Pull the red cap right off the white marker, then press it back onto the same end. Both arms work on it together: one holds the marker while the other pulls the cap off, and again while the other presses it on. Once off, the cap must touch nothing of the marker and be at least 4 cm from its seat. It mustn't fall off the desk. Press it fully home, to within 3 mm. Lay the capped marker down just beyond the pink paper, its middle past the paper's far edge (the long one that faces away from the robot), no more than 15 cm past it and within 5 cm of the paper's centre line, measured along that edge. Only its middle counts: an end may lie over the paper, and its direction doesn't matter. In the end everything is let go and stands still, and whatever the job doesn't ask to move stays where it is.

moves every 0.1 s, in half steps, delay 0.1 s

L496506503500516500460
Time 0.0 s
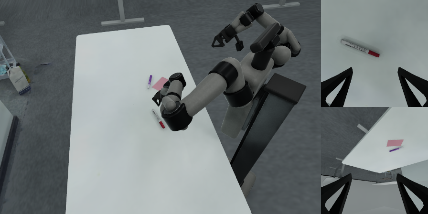C549 R573680522454582535439500421089e666677502 L502732445500600501577501436089e509646368

L493510506500532500460
L489514504497538501467
L485510504499538502487
L488512503500538500500e505482504
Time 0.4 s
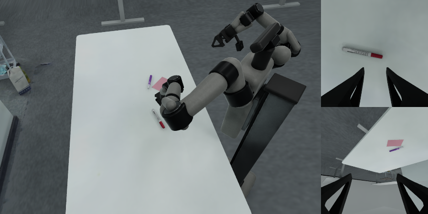C549 R573680522454582535439500421089e666677502 L501735447501600502558501419042e509645368

L488512501499538502500e503482508
L484508506498538504500
L486504516501542503500
L487510509500540500500
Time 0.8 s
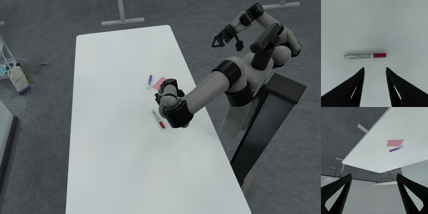C549 R573680522454582535439500421089e666677502 L500738448501600501532500405042e509643369

L483510508501538503500
L485512508499538502500
L491512509500540500500
L489512508500538500500
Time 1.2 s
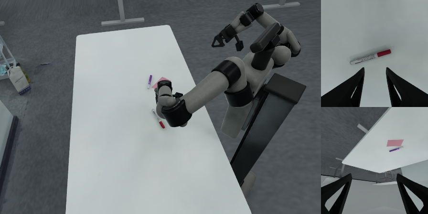C549 R573680522454582535439500421089e666677502 L498740450500600501505501400042e508644371

L492514507500538500500
L489514508500538500500
L490514511502540501500
L490514511502540501500
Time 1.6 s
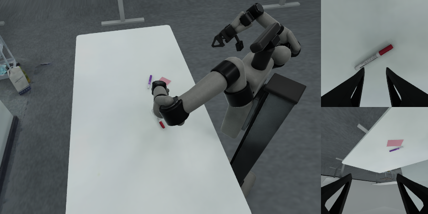C549 R573680522454582535439500421089e666677502 L496742451500600500477500403042e506647374

L490514511500538500500
L490514511501538498500
L490512513501540498500
L492514512500540500500
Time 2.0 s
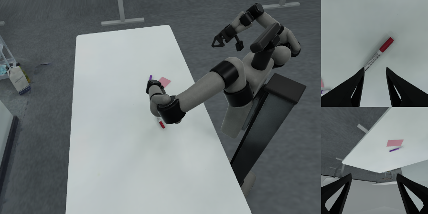C549 R573680522454582535439500421089e666677502 L494745452500600499450500413042e504650378

L492514512502538501500
L495514511503538499500
L493514510501538498500
L493514510500536500500
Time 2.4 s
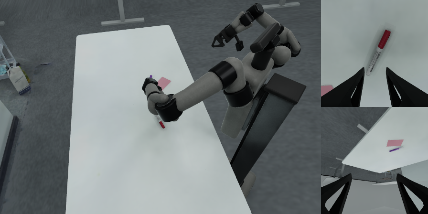C549 R573680522454582535439500421089e666677502 L492748454500600500428499431042e502653383

L496512509500530500500
L498510508501524498500
L497508507501524498500
L495508506501524498500
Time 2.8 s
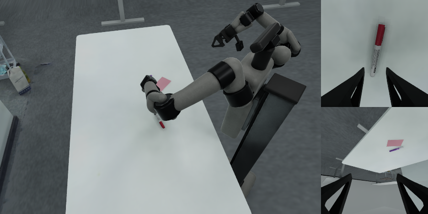C549 R573680522454582535439500421089e666677502 L491749455499600500415499447042e501657387

L497510505501524498500
L498508504501516498500
L502504501
hold
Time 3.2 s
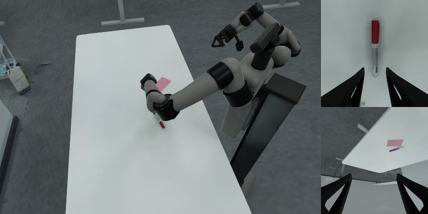C549 R573680522454582535439500421089e666677502 L491751456500600500410500457042e501660389

hold
hold
L499518497
L501534494
L505538494
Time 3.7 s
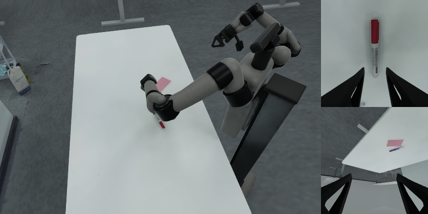C549 R573680522454582535439500421089e666677502 L490753455500600500410500457042e501661389

L505532498
L501524503
L499522502
L499516502
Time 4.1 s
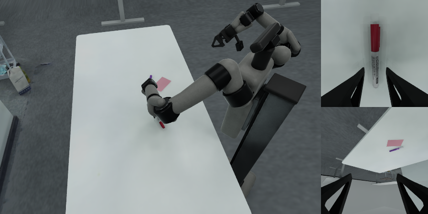C549 R573680522454582535439500421089e666677502 L491759455500600499409500458042e501665389

L500512504
L499512502
L498512504
L499512502
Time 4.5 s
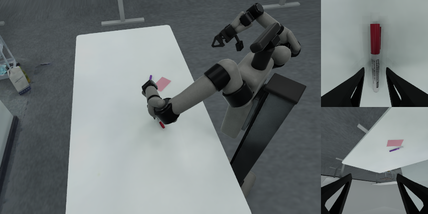C549 R573680522454582535439500421089e666677502 L491761455500600499409500458042e501666390

L501510503
L499506502500498500460
L498504504500498500460
L498502504500498500471
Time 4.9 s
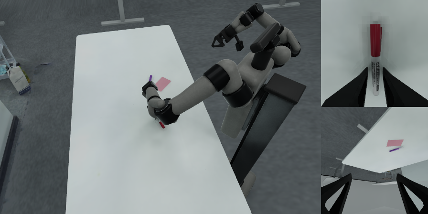C549 R573680522454582535439500421089e666677502 L491762455500600499410500457015e501667390

L499500502500498500486
L500500500500498500486
L498500499500498500486
hold
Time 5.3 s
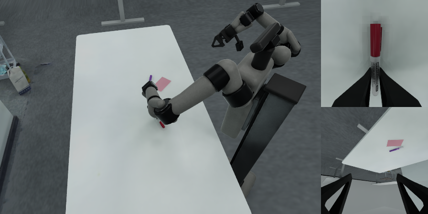C549 R573680522454582535439500421089e666677502 L491762455500600500410500457015e501667390

hold
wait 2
R486510493492500503460 L500484500
R471518486483500503460 L498468499
R464526483481500502461 L501464498499486502490
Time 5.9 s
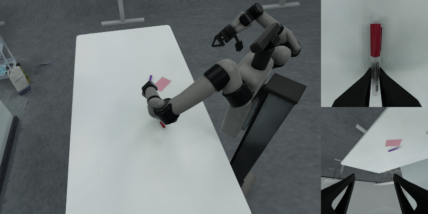C549 R571682521453583530439494421056e665677502 L491761455501600500411501455015e501666389

R462524482483498503482 L502464501501470503490
R462524482481498502500 L508470497499462502490
R464524483481500502500 L506470496499460502490
R464524483482500505500 L507468503501460503490
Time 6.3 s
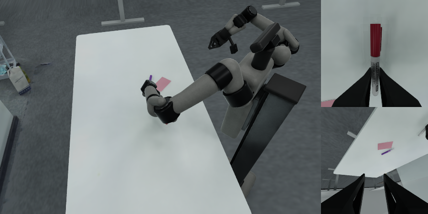C549 R563686517451585518439481423036e664675505 L492755455501600500425500434015e501660386

R464524483482500505500 L508470506500462500490
R464526483481500502500 L509472504500462500490
R463526480481498502500 L508472506499460502490
R463528480481498502500 L514472509499464493490
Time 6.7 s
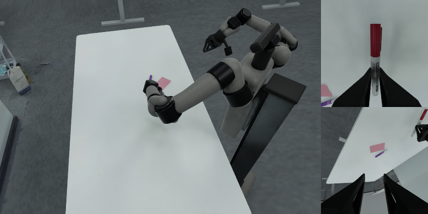C549 R556690514448585506440469426036e662673508 L494750457500600500448500415015e502656383

R464526483481500502500 L514472513501468483490
R464526483481500502500 L512474517503468479490
R464526483480500504500 L506472520502466481490
R464526483480500504500 L506474520500466480490
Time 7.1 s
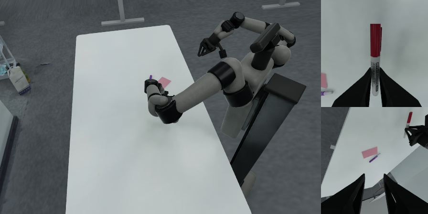C549 R549694509445584494442457431036e659670512 L498745460515599502470506405015e502655382

R465526486481500502500 L507474523501466478490
R464524488483500503500 L508474526501466478490
R464524488482500505500 L511476527501466478490
R464526488480500504500 L512478530501468478490
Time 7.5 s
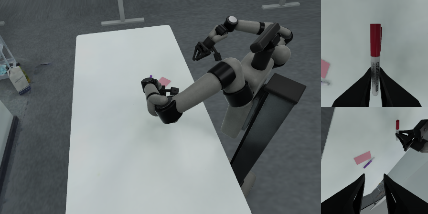C549 R542699505443580482444446437036e655667515 L500740465529595508496510401015e502654382

R464526488480500504500 L513476533502468477490
R462526487481500502500 L514478535502466477490
R463526485481500502500e467464529 L519482535502466477490
R464526488481500502500e463460527 L521482541502468477490
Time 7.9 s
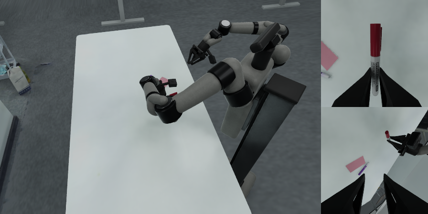C549 R535705503441575470444435449036e649663519 L501736471540590516522508403015e502655382

R461514484486498507500 L523478546504468478490
R461510484488498507500 L524478549505470480490
R468520492488500503500 L521482541504476482490
R480524491488500501500 L518484533503482484490
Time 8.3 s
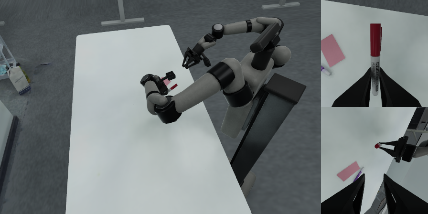C549 R528707499439569461447428455036e642658523 L504732479548583527544504410015e502656383

R483516494490500502500e470470512 L515488529503484488490
R486512496493500501500e473468511 L513490524502488492490
R486504498497500501500 L514490522503492493490
R486498493 L510490520504492495490
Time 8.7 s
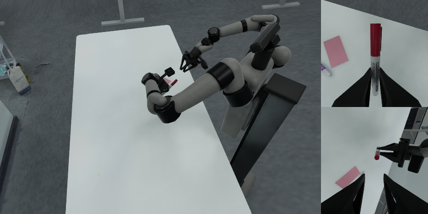C549 R525710498439566457447425460036e638654525 L506731483551580532552501415015e501657384

R489504495496500503500 L510492516503492495490
R490502498 L511494514503494495490
R489502499495500502500e480476504 L510494516503494495490
R489502499e476472504 L510492516503494495490
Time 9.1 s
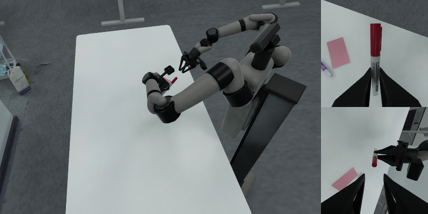C549 R524711496438564455449423462036e635652526 L507730485552578535557499418015e501658385

R493502501 L509492513
R496496500 L507494508
R497498501 L506496507
L505496504
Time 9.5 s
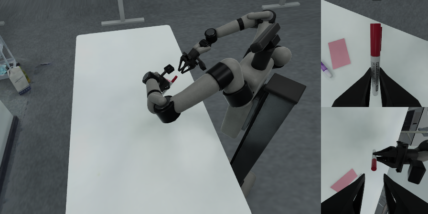C549 R523711496438564454448423462036e633650526 L507730486552577536558499419015e501658385

L505498504
L505496504
L503498504
L501498503
hold
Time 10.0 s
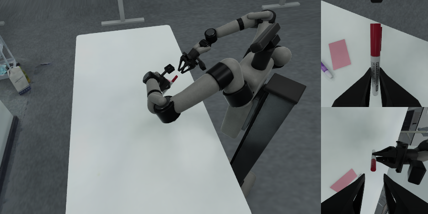C549 R523711496438564454448423462036e631650527 L507729486552577537558499419015e501658385

hold
R486514491
R475526484
R477528483
R483526485e454478503
R483520490e455472501
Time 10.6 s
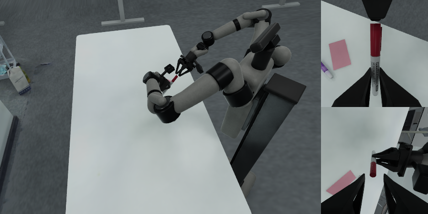C549 R519715493438564454449423462036e626648527 L508729486552577537558499419015e501658385

R486518491
R488512492
R488508497
R492508494e472482498
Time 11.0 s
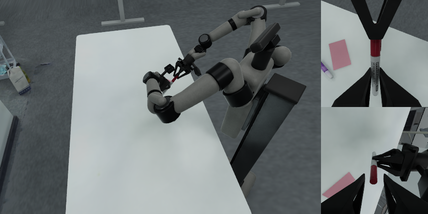C549 R517718492438565455449424461036e619644527 L508729486552577537558499419015e501658385

R490506493e469476496
R495506497
R496504494
R494506495
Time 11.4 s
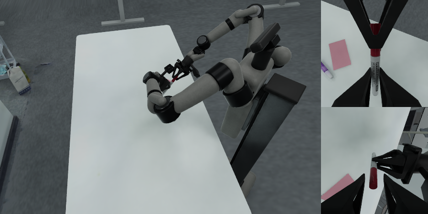C549 R515719491438564455449424461036e615642527 L508729486552577537558499419015e501658385

R495506496e481488498
R496502498496502498463e486488498
R500502500497502496463
R500498500498502499476
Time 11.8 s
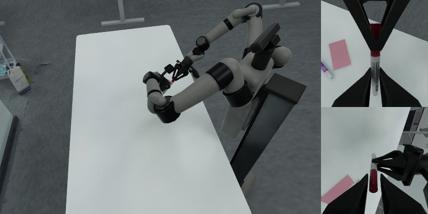C549 R515720491438564454448423462013e613641527 L507729486552577537558499419015e501658385

R500498500498502499487
R500498500498500499487
R500498500498500499487
hold
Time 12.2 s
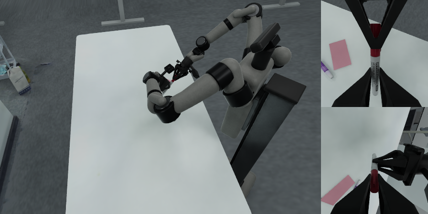C549 R515720491438564454448423462013e613641527 L507729486552577537558500419015e501658385

hold
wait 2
R505494504
R509490509
R520476514
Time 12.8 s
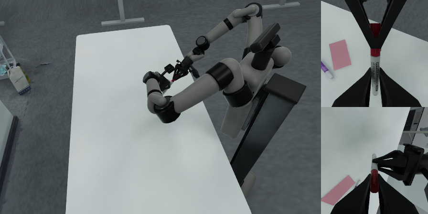C549 R515720491439564454448423463013e615640526 L508729487553576537558500419015e501659385

R527468522
R533458529 L494506493
R536452532 L484512488496496505490
R533460529505498503490 L490508493
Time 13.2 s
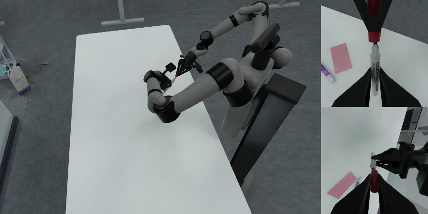C549 R521712497438563454447423465013e623639526 L508729487553576537558500418015e501659385

R533472520e561518498
R517492506e535522501
R502508496
R496520489
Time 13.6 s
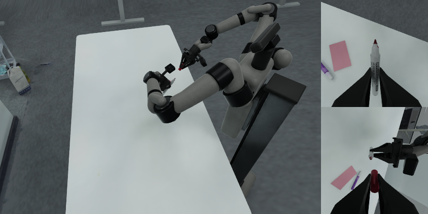C549 R524708499438563454448422464013e630640526 L508729487553577537558500418015e501659385

R495518491
R494514493
R492512494e496516503
R491514496e496518503
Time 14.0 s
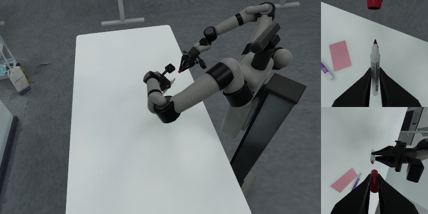C549 R523710497439564453449423462013e629641526 L508729487552577537558500419015e501659385

R496514500
R499512502
R499506502
R499506502
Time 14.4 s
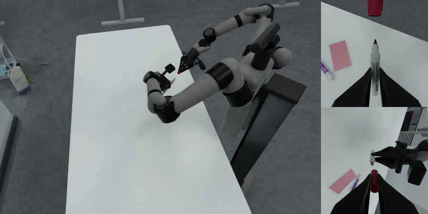C549 R523711497439564453448423463013e628642526 L508729487552577537558500419015e501659385

R499504502
R499504502
R500504500
hold
hold
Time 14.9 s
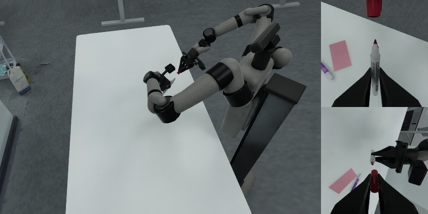C549 R522711497438564454448423463013e627643527 L508729487552577537558500419015e501659385

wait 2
R489518490
R481534480
R480534477
R481526480
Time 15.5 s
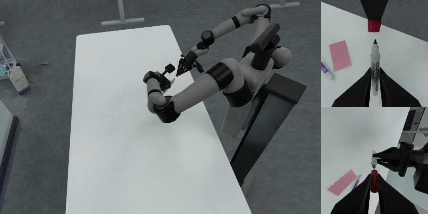C549 R520717494439565455448424461013e623643527 L508729487552577537558500419015e501659385

R481514489490508498490
R486510491484516492490
R492506494483518490490e479486497
R494504495484516488490e479480497
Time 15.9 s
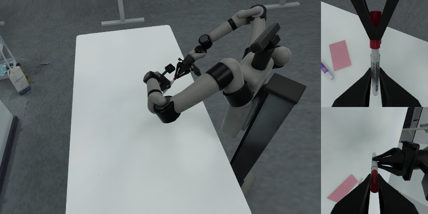C549 R517719492438564455442424471013e619643527 L508729487552577537558500419015e501659385

R495504497484516488490
R495504497483518490490
R495506496483518490490
R495504497483518490490e484488497
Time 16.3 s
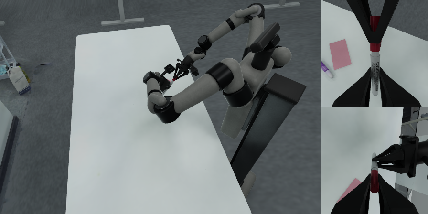C549 R516720492438564454434426486013e616641527 L507730486551577537559500419015e501658385

R493506497484516488490e478484496
R493510492485516489490 L504498502
R491512491485516489490 L505496503
R489514490484518488490 L507496503
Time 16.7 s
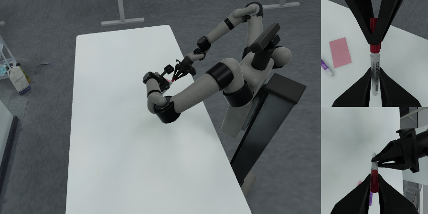C549 R514721491438564455428431501013e613640526 L506730486550578537559500420015e501658385

R492514489484516488490 L509494504
R493512490487512490490e476494495 L510494507
R495510491488510492490e476492495 L512492508
R495510491490510493490 L515492509
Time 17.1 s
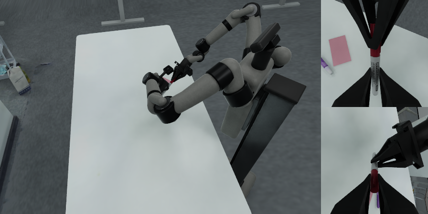C549 R512722490438564455424436513013e610640526 L505731485550578537560499420015e501658385

R493510490488512492490 L517490510504504495490
R493512492488512492490 L519488511504504495490
R495510491492506494490 L523486513504506495490
R499506493 L524482515506506496490
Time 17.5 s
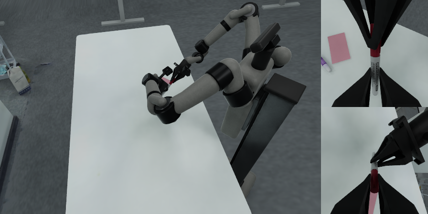C549 R511724489438564455423441522013e608640526 L504732484549579537561498421015e501658384

R501506494 L525482516506506496490
R500504496 L527482517506508496490
R503504495 L527482517506508496490
R503504495 L527482517506508496490
R502504496 L527482517506508496490
R502504496 L527482517506508496490
R500504496 L527482517506508496490
R512494503 L527482517506508496490
R524482511 L527482517506506496490
R528476515497502501528 L525482516506506496490
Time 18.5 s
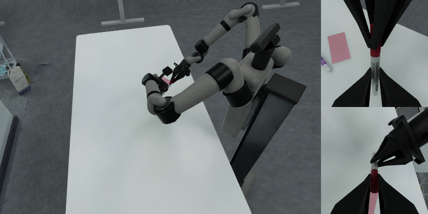C549 R513723490439565455422442523013e610639526 L506732485551578537560499420015e501659385

R524474515499500502528 L515486509504504497490
R530462525501500503523 L501494503
R542450528499498502506 L485504495
R531458523 L487504494
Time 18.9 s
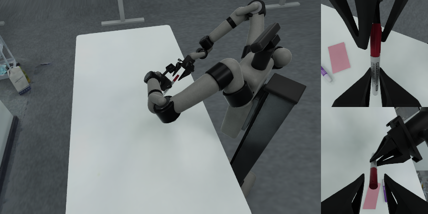C549 R520717494439565455422443524039e619636526 L510729487554576537557500418015e501659386

R529456522 L480508524497490505490
R540456523 L475510554496484509490
R536452526 L479504568498486510490
R526450521502498505500 L487502571498486510490
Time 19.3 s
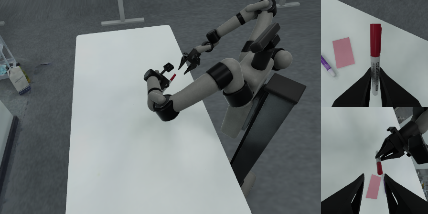C549 R526710500439565455422443525039e630634524 L506731494548579539563500423015e500661391

R525458516 L480508572495482511490
R522466510 L482510567496484509490
R510476502e503474488 L485508570498484510490
R503490495e494480493 L480512570497480512490
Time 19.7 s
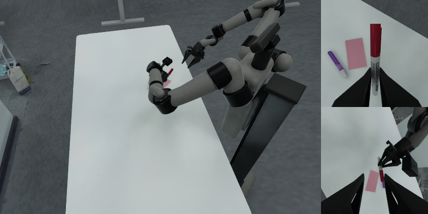C549 R530704503438564455422442524039e635630522 L502733506537584541572501431015e501664403

R501498494 L485510566497482512490
R500498496 L488512567497482512490
R500496496 L482516571496478514490
R500496496 L483516565495480511490
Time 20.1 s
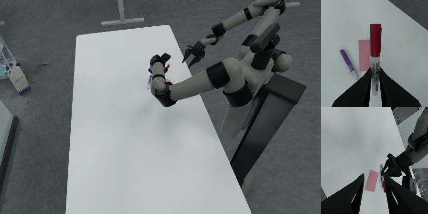C549 R530704503438564455422442523039e634628521 L497736519523588542582506443015e503667416

R500498496e489484495 L491520566495478511490
Re486482496 L487526567493472514490
L495520553495480511490
L501528549495480511490
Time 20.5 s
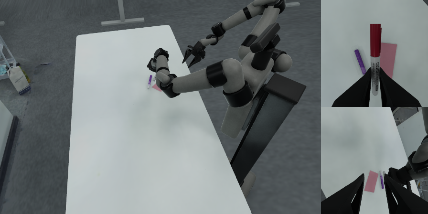C549 R531704503438564455422441522039e633627521 L494739531509591541589512455015e509670431

L490538550492472516490
L492550545490466517490
L511546547491470514490
Re486482496 L516528532497484507490
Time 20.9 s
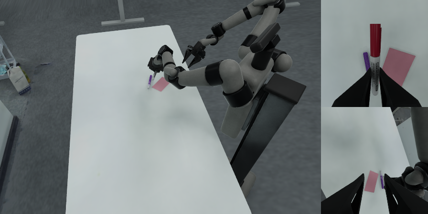C549 R531704503438564455422441523039e633626521 L488746539488593535595522475015e519671444

Re485480495 L517530517498492504490
L507534510498492504490
L503542504496492503490
L514534509497496501490
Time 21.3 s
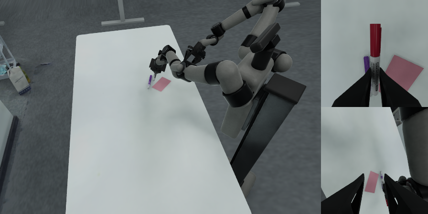C549 R531705502439564454422442523039e631624520 L488752541482593533595524482015e527671453

L516524512499498502490
Re487484494 L516522508
Re486482493 L514522502
L510516502
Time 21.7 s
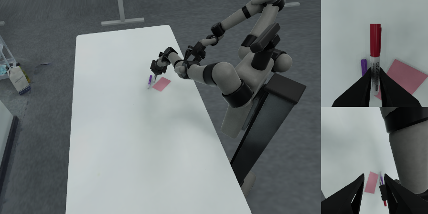C549 R531705502439564454422442523039e630624520 L488755542480593532595526483015e531673456

R500498504 L509514504
L509514504
L509512504
L507512503e509524500
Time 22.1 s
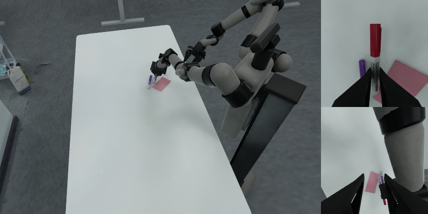C549 R531705502438564454422442523039e629622520 L489757542480593532595526483015e532676456

Re486486496 L507506503e507518499
Re486488496 L510506502
L506504501
hold
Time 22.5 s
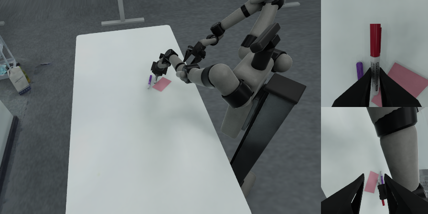C549 R531704502439564454422442523039e628621519 L490758543481593533595526482015e532678456

L503504499
L503504499
hold
hold
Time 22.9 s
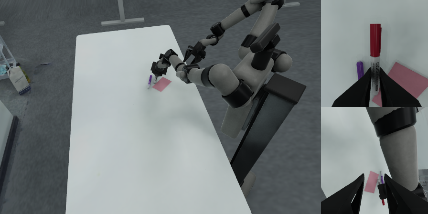C549 R531704502439564454422442523039e628621519 L490758543481593532595526482015e532678456

hold
L502502501500498500522
L502502501500498500522
L503502499498500499519
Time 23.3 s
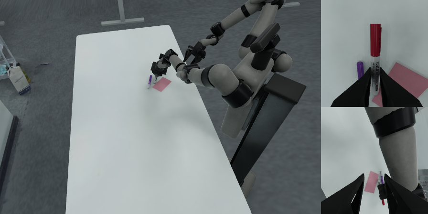C549 R531704502438564454422442523039e628621519 L490758543481593532595525483033e532678456

hold
hold
hold
hold
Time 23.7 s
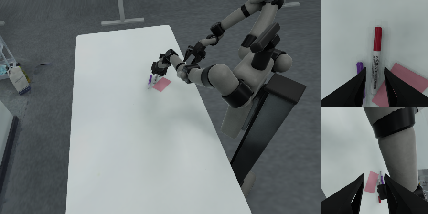C549 R531704502438564454422442523039e628621519 L490758543481593532595525483035e533678456

L498488499
L500478500
L494444499
L483418499e463492470
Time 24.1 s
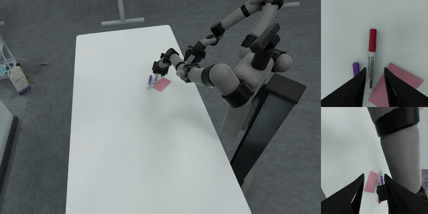C549 R531704502438564454422442523039e628621519 L493756542484594531596522482035e531677455

L478400501502500505500e462496469
L482404500
L491450496
L489478499
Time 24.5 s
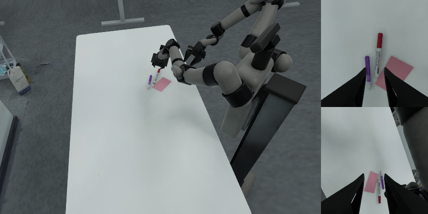C549 R531704502438564454422442523039e628621519 L490739543482593532595525483035e526675451

hold
hold
hold
hold
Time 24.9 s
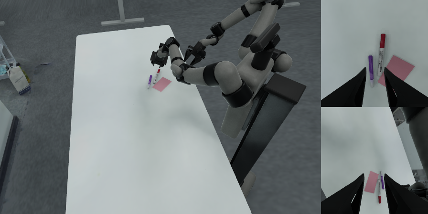C549 R531704502438564454422442523039e628621519 L490738543482593532595525483035e525674451

hold
hold
hold
hold
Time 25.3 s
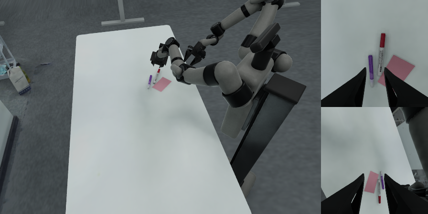C549 R531704502438564454422442523039e628621519 L490738543482593532595525483035e525674451

hold
hold
hold
hold
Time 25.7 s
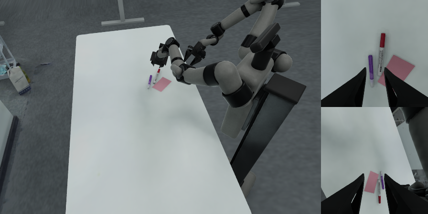C549 R531704502438564454422442523039e628621519 L490738543482593532595525483035e525674451

hold
hold
hold
hold
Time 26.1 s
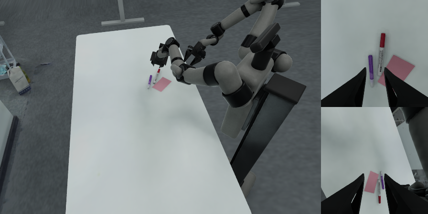C549 R531704502438564454422442523039e628621519 L490738543482593532595525483035e525674451

done
